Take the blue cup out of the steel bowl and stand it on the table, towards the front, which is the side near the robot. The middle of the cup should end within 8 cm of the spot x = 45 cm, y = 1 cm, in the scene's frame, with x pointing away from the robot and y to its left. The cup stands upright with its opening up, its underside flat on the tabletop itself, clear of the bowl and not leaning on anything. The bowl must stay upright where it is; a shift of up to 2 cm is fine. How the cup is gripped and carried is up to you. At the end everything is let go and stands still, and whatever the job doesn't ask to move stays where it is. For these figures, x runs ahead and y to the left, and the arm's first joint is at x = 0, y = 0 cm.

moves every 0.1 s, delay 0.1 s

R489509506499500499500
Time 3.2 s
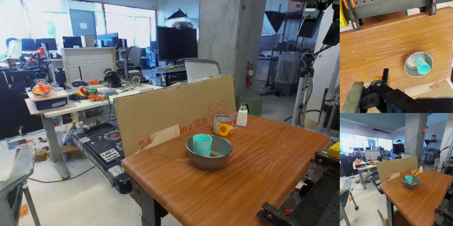C520 R561502338480598508414486450088e639399241

R479517511499500497500
R474520514499500497500
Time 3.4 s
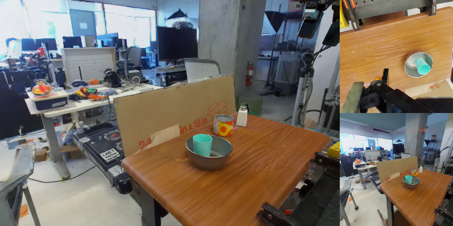C520 R561503338480598507414486450088e639398242

R466524518498501496500
R461527520498501496500
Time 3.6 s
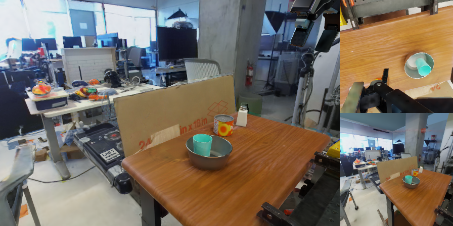C520 R558506339482598507414488450088e635397246

R457529523498501495500
R463524520498501496500
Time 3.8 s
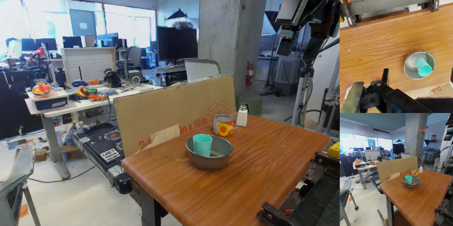C520 R554510341484598507414489450088e630395252

R463525520498501496500
R462526522498501496500
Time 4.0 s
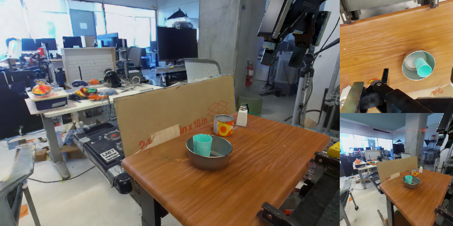C520 R549514343486599506414490450088e624394258

R460528523498501495500
R466524520499501496500
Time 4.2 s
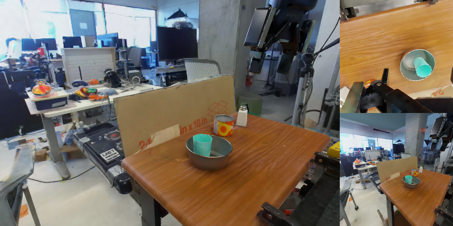C520 R544519346488599504413491451088e617394265

R466527521499501496500
R465529521499501495500
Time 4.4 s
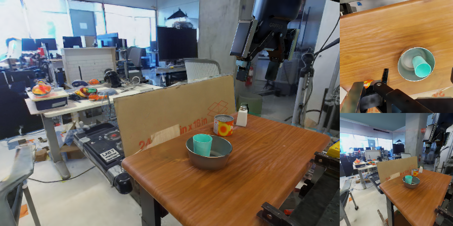C520 R541522348489599503413492451088e613394270

R463531522499501495500
R467526519499501496500
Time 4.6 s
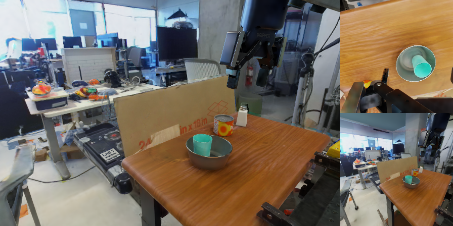C520 R537526350492600502413494451088e609395275

R467529520499501496500
R467531520500501496500
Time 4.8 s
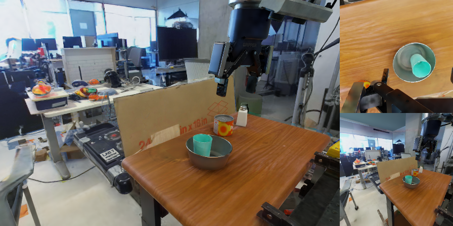C520 R533530352494600501413495451088e604397280

R466533521500501495500
R470529518500501496500
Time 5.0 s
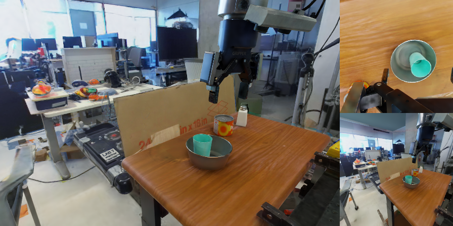C520 R530534354496600501413496451088e599399285

R474529516500501497500
R478526515
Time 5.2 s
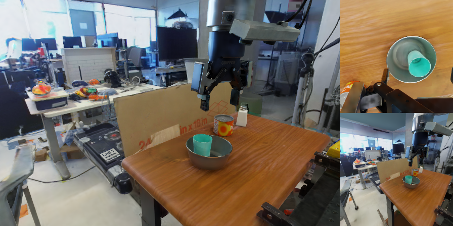C520 R526539355498600500413498451088e595402289

R482523513
R484519512
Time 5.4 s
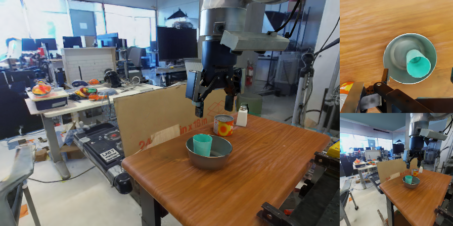C520 R523544357498600499413498451088e591405293

R486515510501501499500
R488512509
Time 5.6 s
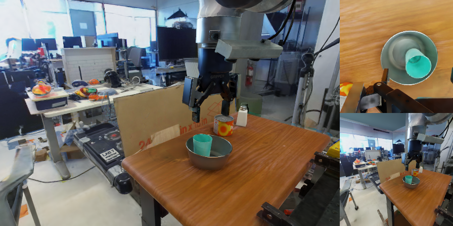C520 R522546358499600499413498451088e589407295

R489509508
R490508508
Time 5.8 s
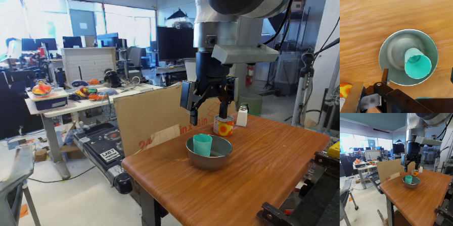C520 R521548358499600498413498452088e588408296

R490508508
R490509508502501498500
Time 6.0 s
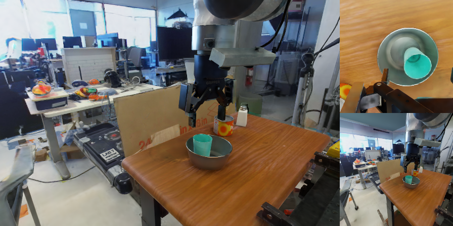C520 R521549358499600498412498452088e587409297

R491507507
R493505506
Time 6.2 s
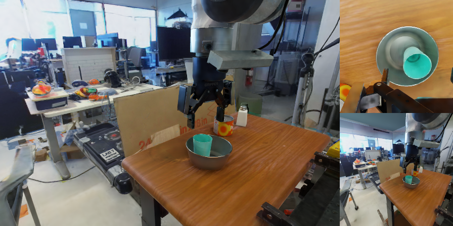C520 R520550359499600498412499452088e586410298

R495502506
R496500506
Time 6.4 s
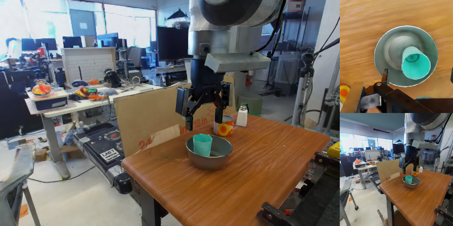C520 R519551359500600498412499452088e585410298

R497499506
R497499506
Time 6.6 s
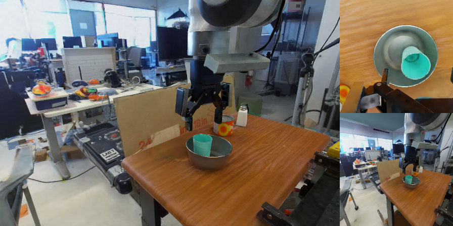C520 R519551359500600499412499452088e585411298

R498499505
R498500503
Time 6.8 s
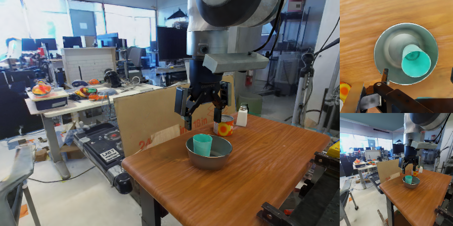C520 R518551360500600500412500452088e585411298

hold
hold
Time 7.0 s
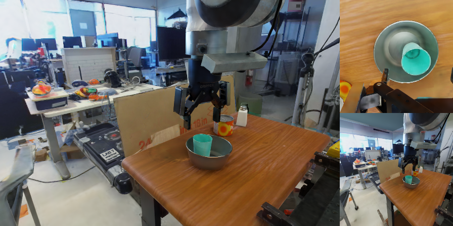C520 R518551360500600500412500452088e585411298

hold
hold
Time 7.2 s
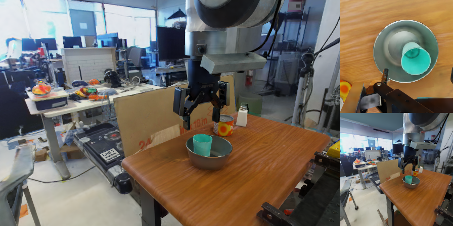C520 R518551361500600500412501452088e584411298

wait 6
R502508498
R502514498
R502519498
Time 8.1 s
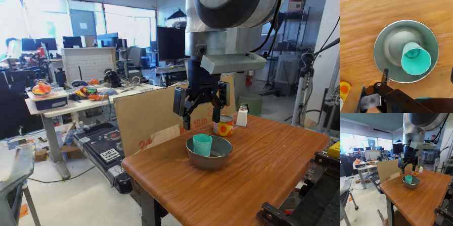C520 R518552360501600500412501452088e584411299

R501521499
R500519500
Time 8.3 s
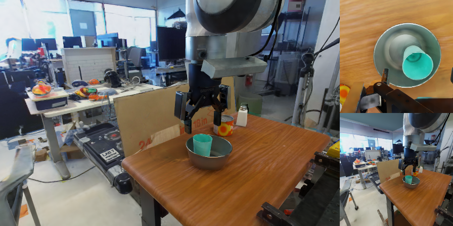C520 R519555359502600499412501452088e583412300

R498516502
R497513502
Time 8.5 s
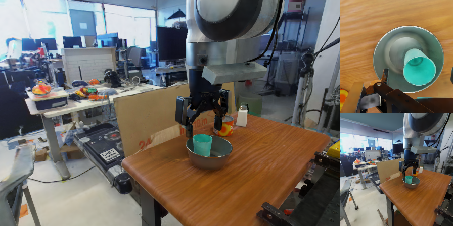C520 R519557359502600499412501452088e583413300

R497512503
R497512503
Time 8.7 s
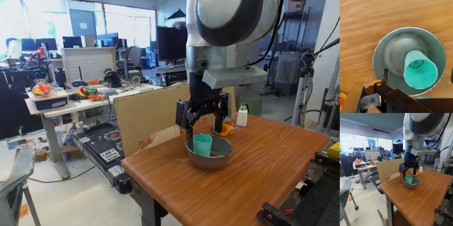C520 R520559359502600498412501452088e582414301

R497511503
R497508503
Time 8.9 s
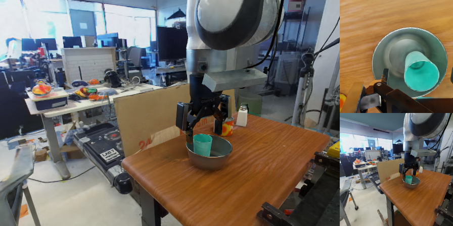C520 R520560359502600498412501452088e581415301

R496505503
R496503503
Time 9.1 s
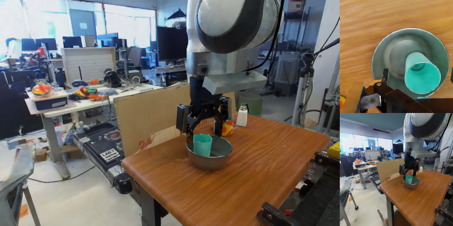C520 R520561359502600498412501452088e581415302

R496502503
R496502503
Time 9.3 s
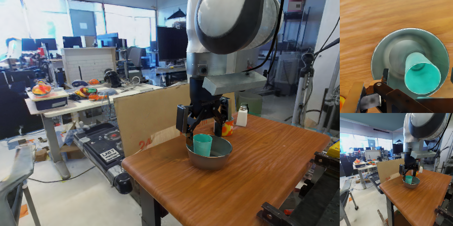C520 R520561359502600499412501452088e581415302

R497502502
R499502501
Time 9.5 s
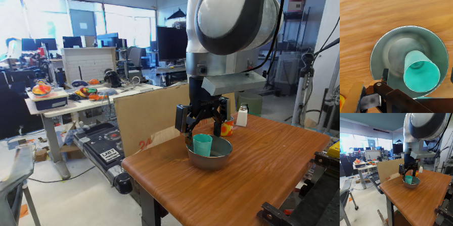C520 R519561360501600500412501452088e581415302

hold
hold
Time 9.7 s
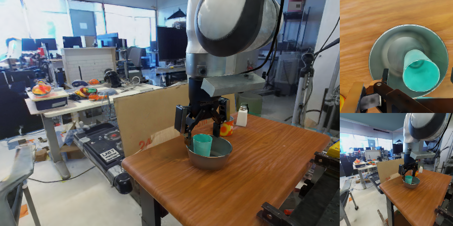C520 R519561360501600500412501452088e581416302

hold
hold
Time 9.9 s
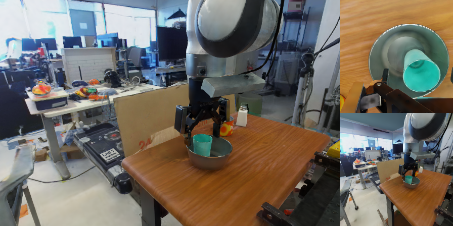C520 R519562360501600500412501452088e580416302

hold
R501499499500500500460
R501499499500500500460
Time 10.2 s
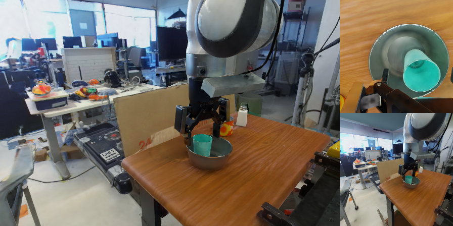C520 R519562360501600500412501452085e580416302

R501499499500500500460
R501499499500500500460
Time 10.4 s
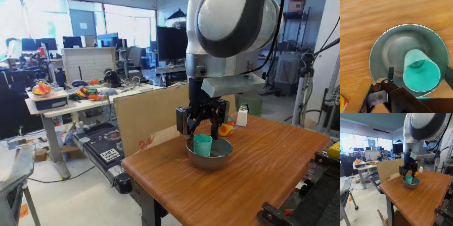C520 R519562360501600500412501452065e580416302

R501499499500500500460
R501499499500500500460
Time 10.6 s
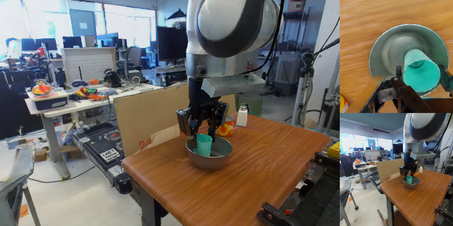C520 R519562360501600500412501452052e580416302

R501499499500500500460
R501499499500500500460
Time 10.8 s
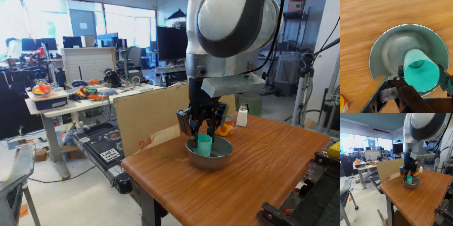C520 R519562360501600500412501452050e580416302

R501490499500500500460
R501481499
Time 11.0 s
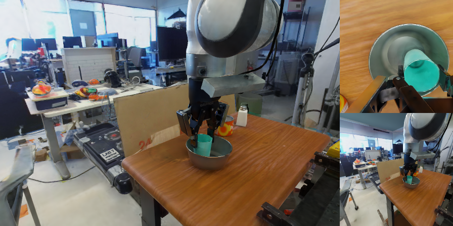C520 R519562360501600500412501452050e581416302

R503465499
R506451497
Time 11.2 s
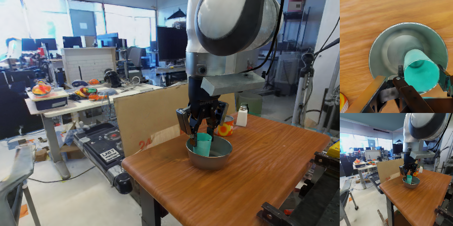C520 R518560360500600501412500452050e581415302

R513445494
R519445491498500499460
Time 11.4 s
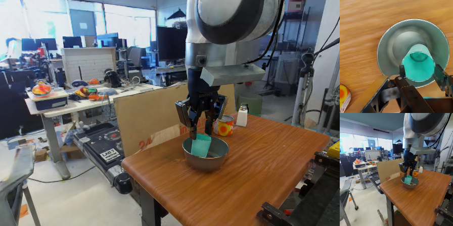C520 R518552361499600502412500452036e584411299

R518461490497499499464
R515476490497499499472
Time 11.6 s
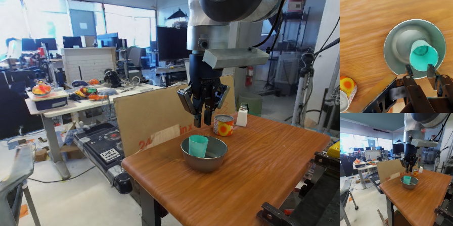C520 R519545361499600503412501453019e587408295

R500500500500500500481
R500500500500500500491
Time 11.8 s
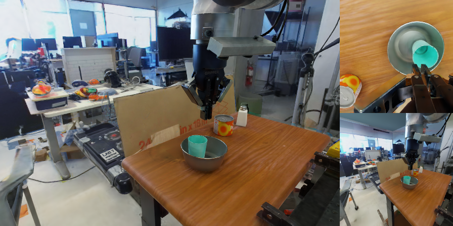C520 R520543361499600503412501453005e589407294

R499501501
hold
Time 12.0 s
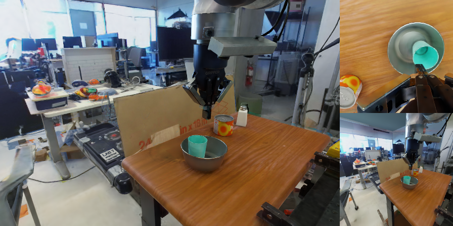C520 R520543360499600503412501453000e589406294

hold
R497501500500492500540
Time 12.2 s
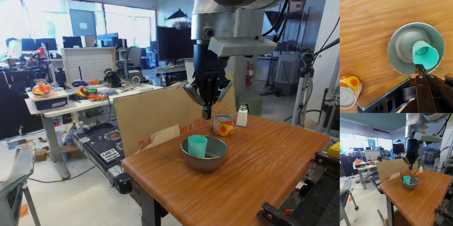C520 R520543360499600503412501453000e589406294

R495503500500484500540
R493504499499476500540
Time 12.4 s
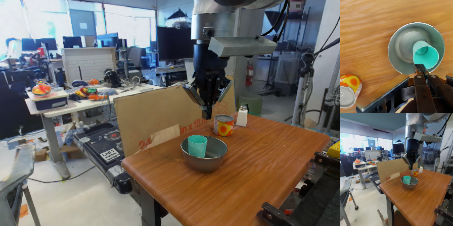C520 R520543360500600503413501451008e589406294

R492506498499472500540
R491507498499471500540
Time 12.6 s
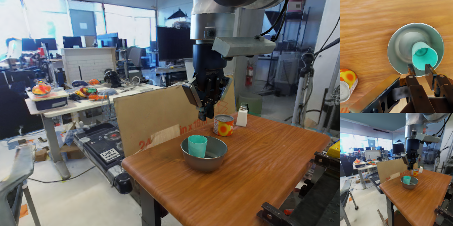C520 R520543360500600503421502439031e589407294

R491508500499471500540
R491508501498470500540
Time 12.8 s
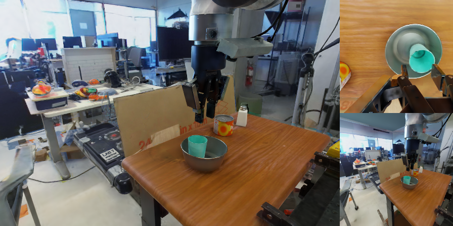C520 R519544359500600503428502431045e589407294

R491509502498470500538
R491509504498470500529
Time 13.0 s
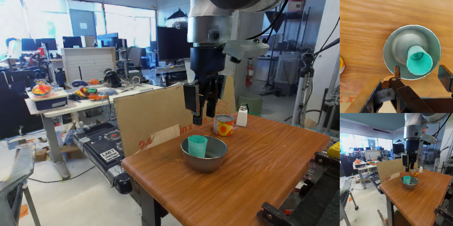C520 R519545358500600503441502419068e588407295

R491509504498470500520
R490509504498470500511
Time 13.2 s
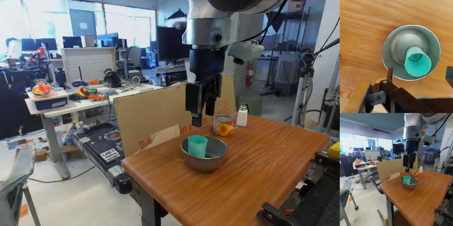C520 R518546358500600503450502414082e588408296

R490509504498470501500
R491509504498470501500
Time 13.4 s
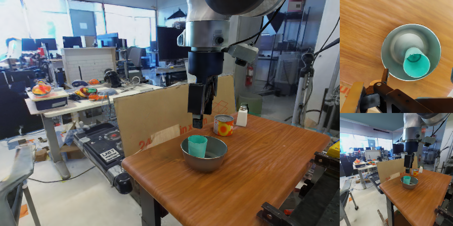C520 R518547358501600502462502407088e588408297

R491509504498470501500
R492509505498470501500
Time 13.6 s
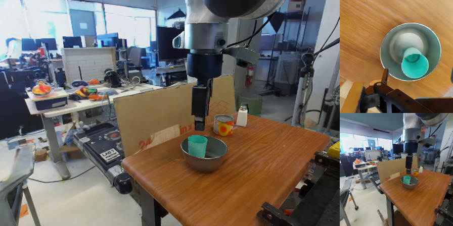C520 R517548357501600502476502403088e588409298

R491509505498470501500
R492510505498470501500
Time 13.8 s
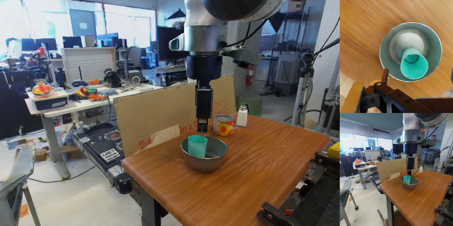C520 R517549357501600501494501400088e588410299

R492510505498470501500
R492516505498478501500
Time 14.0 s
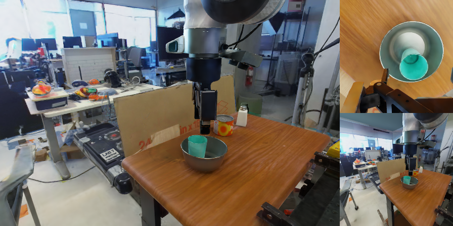C520 R517550357501600501504501400088e588410300

R492520505498487501500
R492522505499493502500
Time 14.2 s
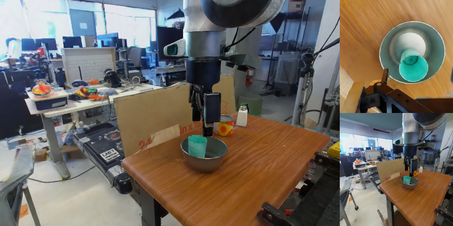C520 R517552357502600501514501401088e588411302

R492521505499495502500
R493518506499496502500
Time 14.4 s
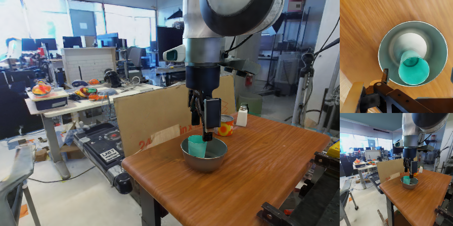C520 R517555357502600501517501401088e587413303

R493515507499497501500
R494513508499497501500
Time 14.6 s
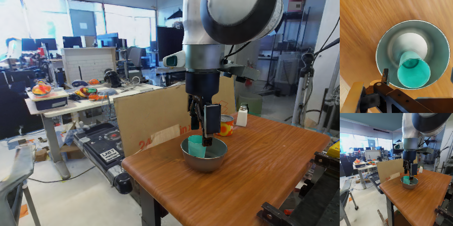C520 R517558356501600501517500402088e586414304

R494512508
R494512508
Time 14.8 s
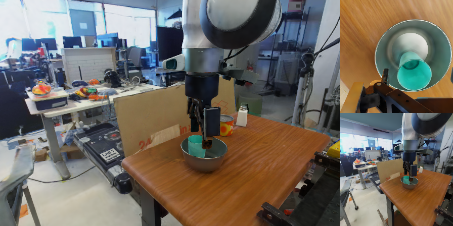C520 R516560357502600500518500402088e585415305

R494511508
R495508507
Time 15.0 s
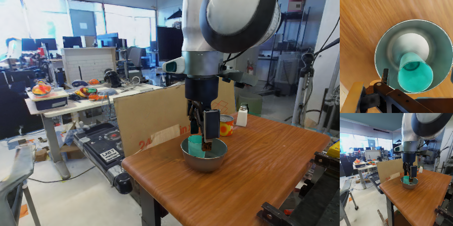C520 R516561357502600500518500402088e585416306

R495505507
R495503507
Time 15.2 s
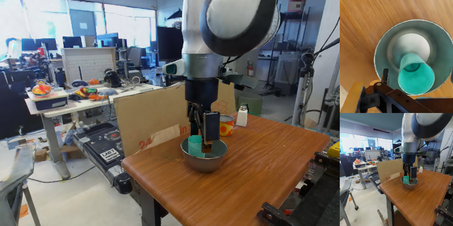C520 R516562357502600500518500402088e585416306

R494502507
R494502507
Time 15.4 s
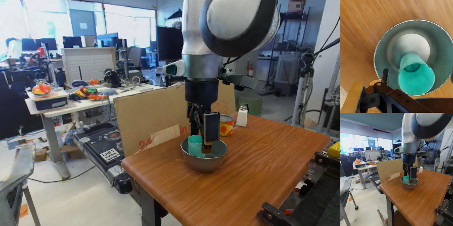C520 R516562357501600500518500402088e584416307

R495502506
R497502504
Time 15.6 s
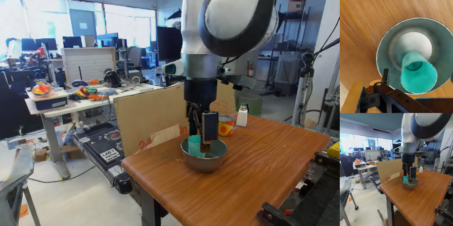C520 R515562358501600500519500402088e584417307

R499502502
hold
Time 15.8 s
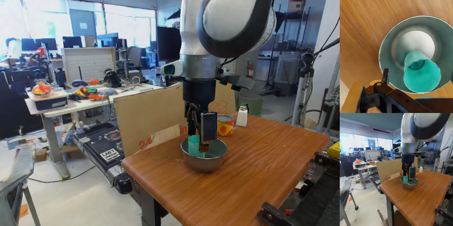C520 R515562358501600500520500402088e584417308

hold
hold
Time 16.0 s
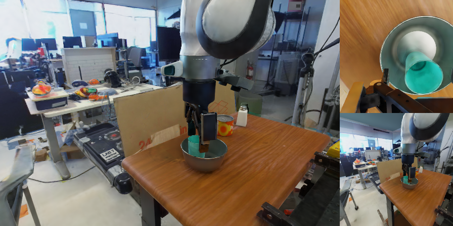C520 R515563359501600500520500402088e584418308

R500498499
R500498498
R500498498
R500498498
R500498498
R500498498
R500498497500501501460
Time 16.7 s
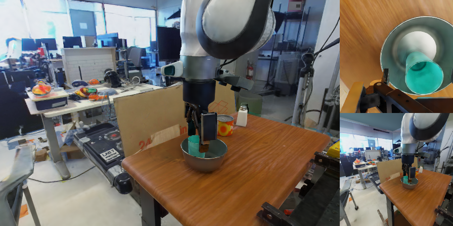C520 R515563359501600500520500402088e584418308

R501497497500501500460
R501497497500501500460
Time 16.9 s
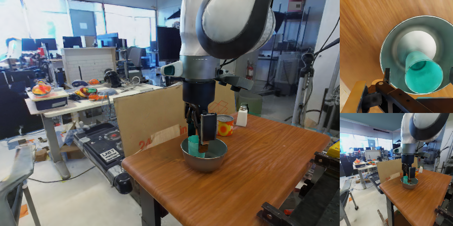C520 R515563359500600500520500402079e584418308

R502497497500501500460
R502497497500501500460
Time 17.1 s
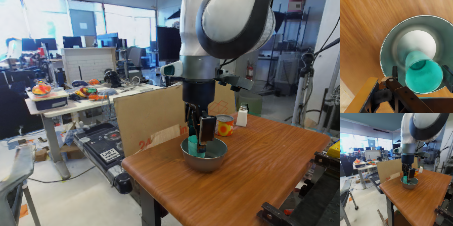C520 R515563359500600500520500402055e584418308

R502497497500501500460
R502497497500501500460
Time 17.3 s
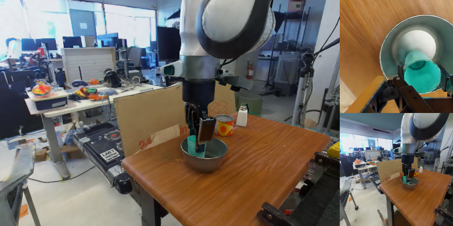C520 R515563359500600500520500402050e584418308

R502497497500501500460
R502497497500501500460
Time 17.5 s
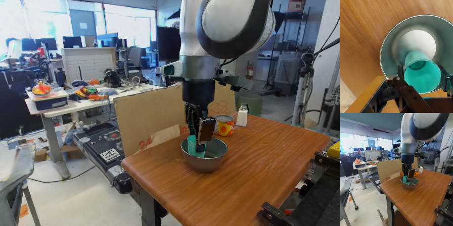C520 R515562359500600500520500402050e584418308

R503497497
R503498497
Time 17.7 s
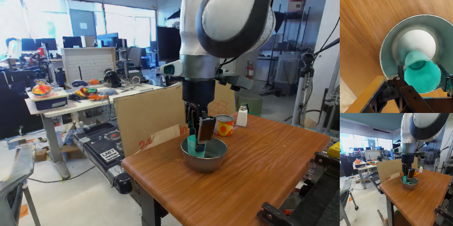C520 R515562358500600500520500402050e584417308

R502499498
hold
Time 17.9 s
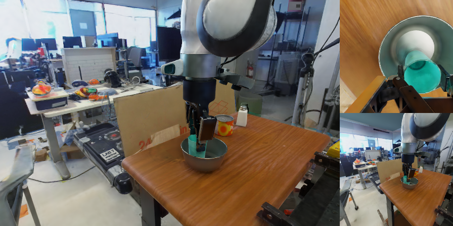C520 R515562358500600500520500402050e584417307

hold
hold
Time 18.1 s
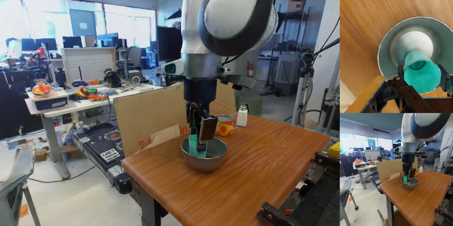C520 R515562358500600500520500402050e584417307

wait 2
R499495501
R499489501
R500478501
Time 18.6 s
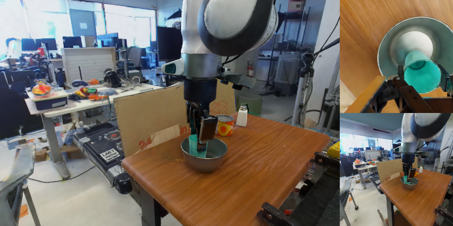C520 R515561358500600500519500402050e585416307

R502469500
R506463498
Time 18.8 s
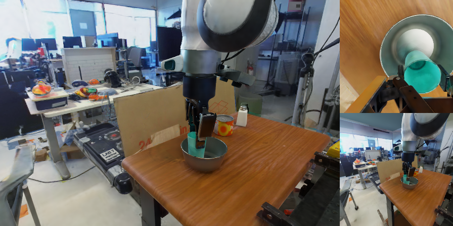C520 R514559358499600501519501402050e585415306

R510460496
R515462495498498498490
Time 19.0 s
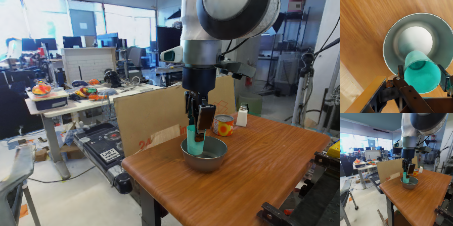C520 R514554359498600501518502402050e587413304

R518466494498498498490
R516477495498497498490
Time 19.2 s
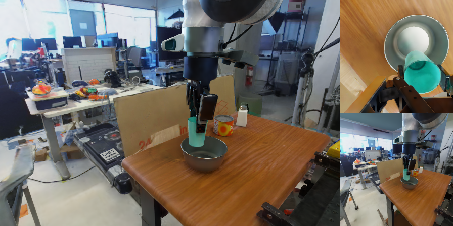C520 R515547358498600501517501401050e590409301

R513487496498497498490
R509495496498497498490
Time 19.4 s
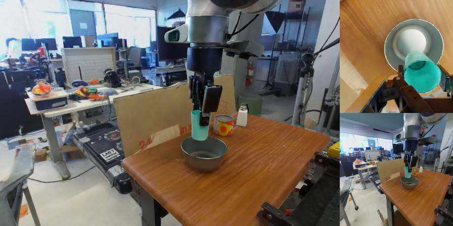C520 R517544358498600501517502401050e592408299

R506499496498497498490
R504500497498497498490
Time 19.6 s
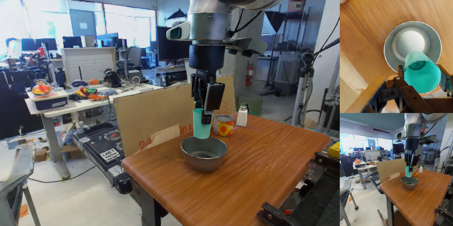C520 R518544358499600501517502401050e592407298

R503500498498497498490
R502499499499498499490
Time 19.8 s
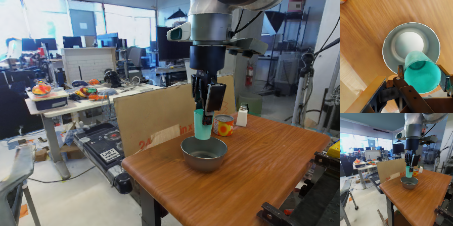C520 R518544357499600501518501402050e592407298

R501498500
R500498501
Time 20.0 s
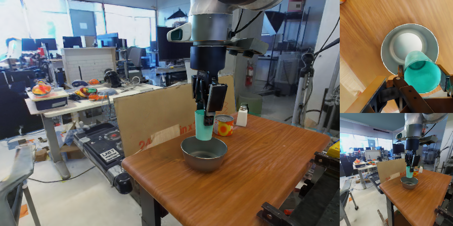C520 R519544357500600500519500402050e592407298

hold
hold
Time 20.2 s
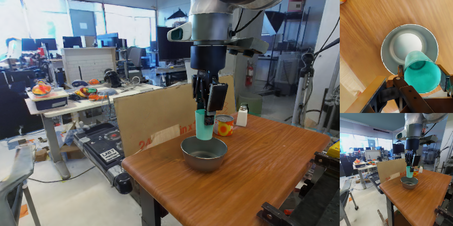C520 R519544357500600500519500402050e592407298

hold
hold
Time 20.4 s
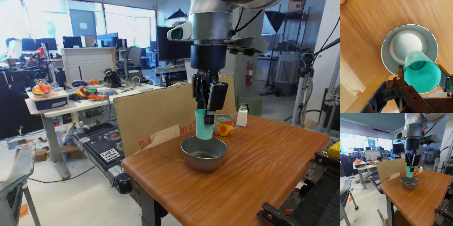C520 R519544357500600500519500402050e593407298

hold
R514498498
R528496496
R532496495
R541496492
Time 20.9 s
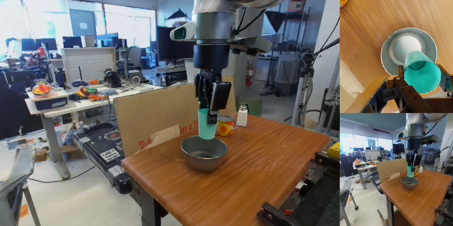C520 R523543357500600499519499402050e594406297

R544497489
R546499488
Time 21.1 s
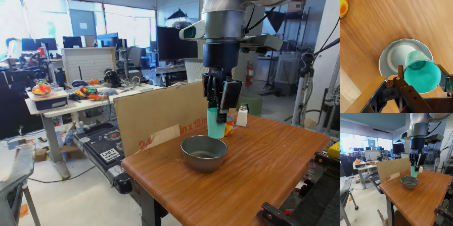C520 R529543356501600498519498402050e597404295

R547505488
R546511489502499502490
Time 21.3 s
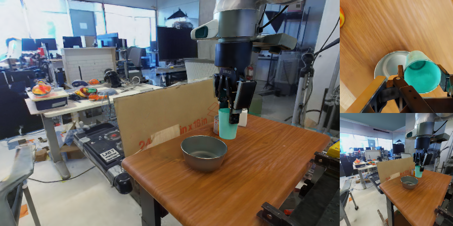C520 R534543355502600497519497402050e599403293

R544515490503499502490
R535525493503500502490
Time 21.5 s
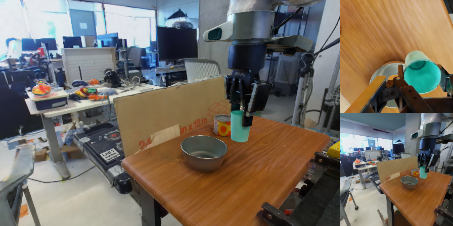C520 R541545354502600497519497402050e601401292

R526530495503500502490
R517531497503500502490
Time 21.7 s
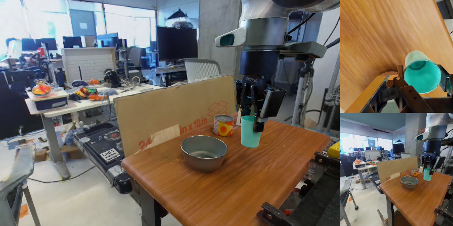C520 R548549352502600497519497402050e602401292

R511531500503499502490
R507525503503499501490
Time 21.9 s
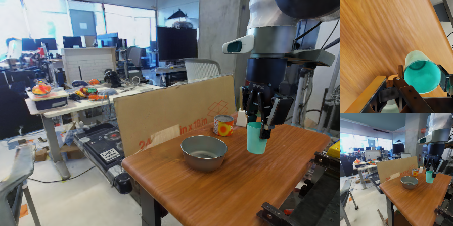C520 R549551351501600497518497402050e602401293

R504524504503499501490
R501521505503499501490
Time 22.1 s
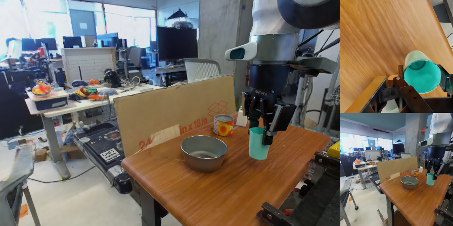C520 R551554350501600497518497402050e601402294

R499520505503499501490
R499519504503499501490
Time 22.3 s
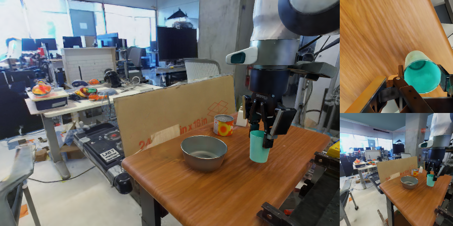C520 R551556351501600497519497402050e601403296

R498518504503499501490
R498517505503499501490
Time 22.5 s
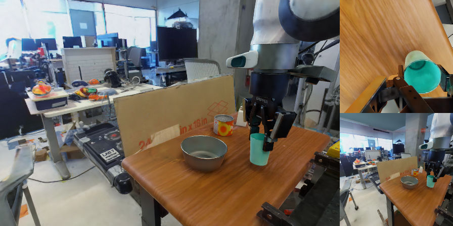C520 R552559350501600497519497402050e600404298

R497517505503500501490
R497515505504500501490
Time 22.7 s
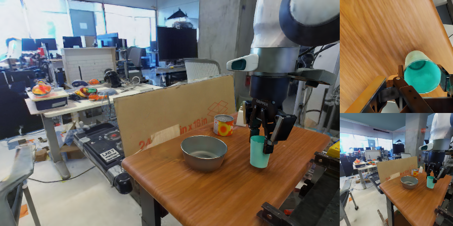C520 R552560350501600497519497402050e600405299

R496512505504500501490
R496510504503500501490
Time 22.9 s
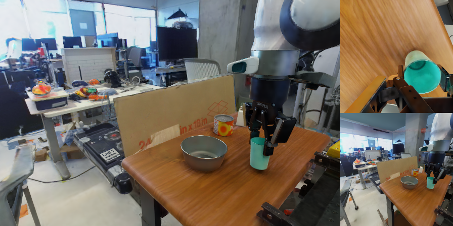C520 R552561351501600497520497402050e599405300

R495508504503500501490
R495507504503500501490
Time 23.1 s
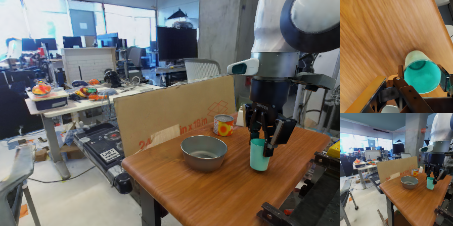C520 R552561350501600497520497402050e599405300

R495506505503500501490
R495506505503500501490
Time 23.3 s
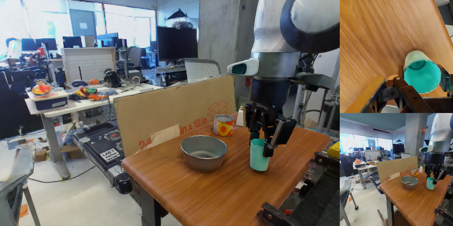C520 R552562351500600497520497402050e599406300

R496506503
R498505502
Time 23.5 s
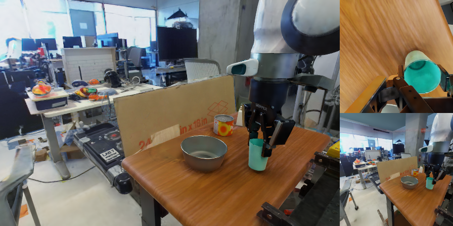C520 R551562351500600499520499402050e599406300

R499503501
hold
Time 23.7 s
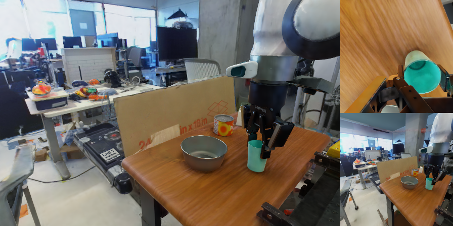C520 R551563351500600499520499402050e598406301

hold
hold
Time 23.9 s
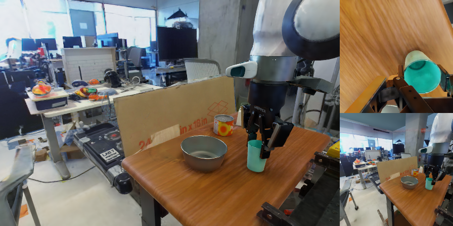C520 R551563351500600500520500402050e598406301

hold
R500500500500500499538
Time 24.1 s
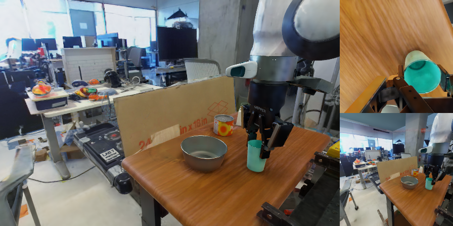C520 R551563351500600500520500402050e598406301

R500500500500500499538
R500500500500500500538
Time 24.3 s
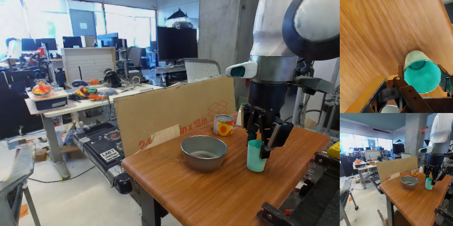C520 R551563352500600500520500402054e598407301

R500500500500500500530
R500487500500500500521
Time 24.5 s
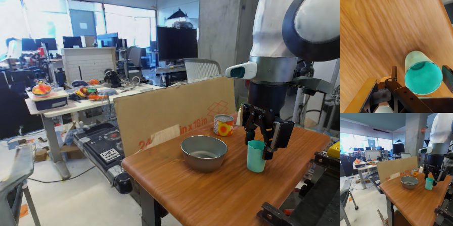C520 R551563351500600500520500402071e598407301

R500474500500500500512
R502455498
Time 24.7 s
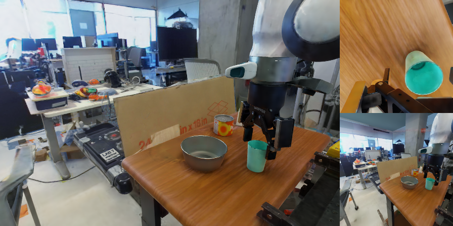C520 R551563352500600500520500402086e598406301

R505439494
R508434489
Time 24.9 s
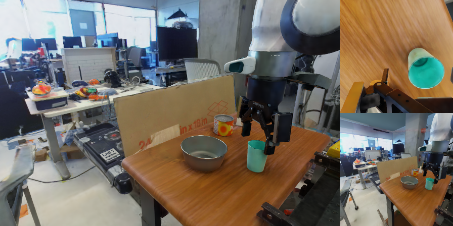C520 R550559353500600501519501402088e599405298

R513435484
R514454482
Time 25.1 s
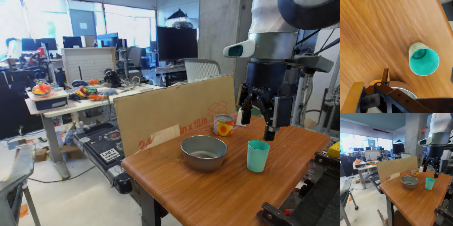C520 R549550354500600501518501402088e602401292

R515472482
R513487484
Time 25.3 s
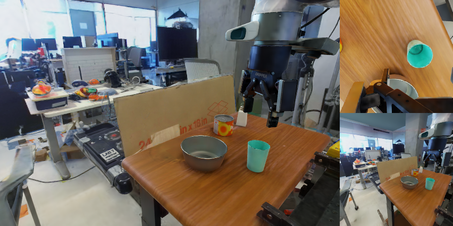C520 R550543353500600502518502402088e605399286

R511494486497499499500
R509496487497499500500
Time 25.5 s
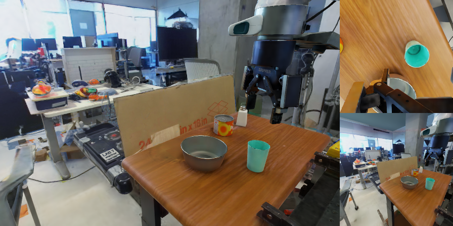C520 R551542352500600502518502402088e606398284

R508496489497499500500
R507495491
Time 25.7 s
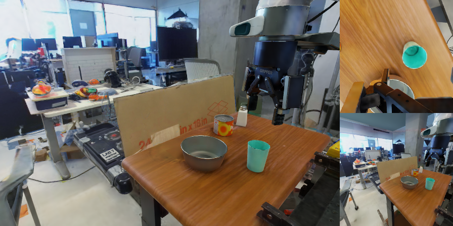C520 R551542351500600501518501402088e606398284

R505494494
R503495497
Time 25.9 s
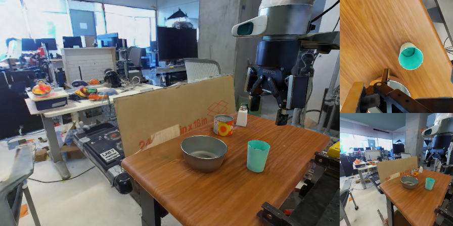C520 R552542350500600499519499402088e606397283

R501497498
hold
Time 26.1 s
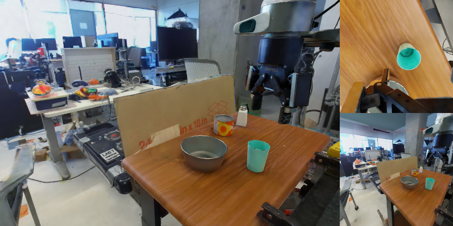C520 R553541349500600500519500402088e607397281

hold
R499502501
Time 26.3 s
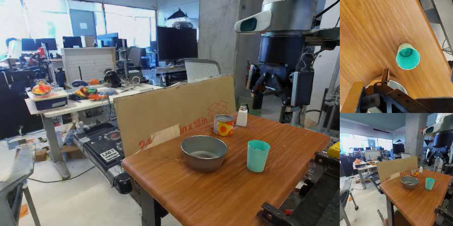C520 R553540349500600500519500402088e607397281

R499502501
R499502502
R499502502
R499502502
R498502501
R498502501
R498502501
R498502501
R498502502
R498501502
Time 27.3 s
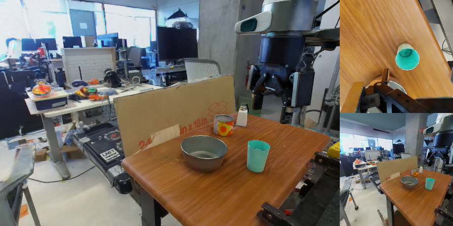C520 R553541349500600499519499402088e607397281

R498500502
R498500503
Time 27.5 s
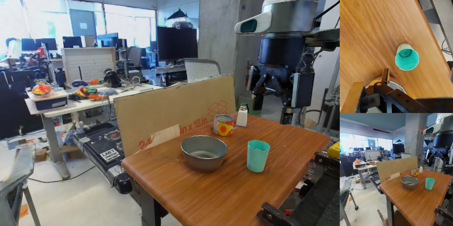C520 R553541349500600499519499402088e607397281

R498500502
R499500502
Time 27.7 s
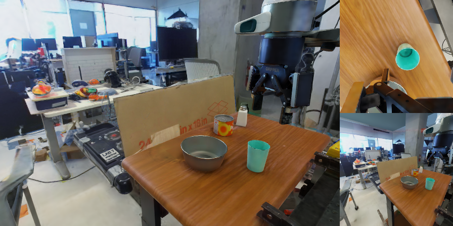C520 R553541349500600499519499402088e607397281

hold
hold
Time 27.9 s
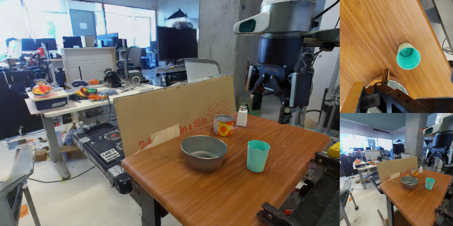C520 R553541349500600499519499402088e607397282

done
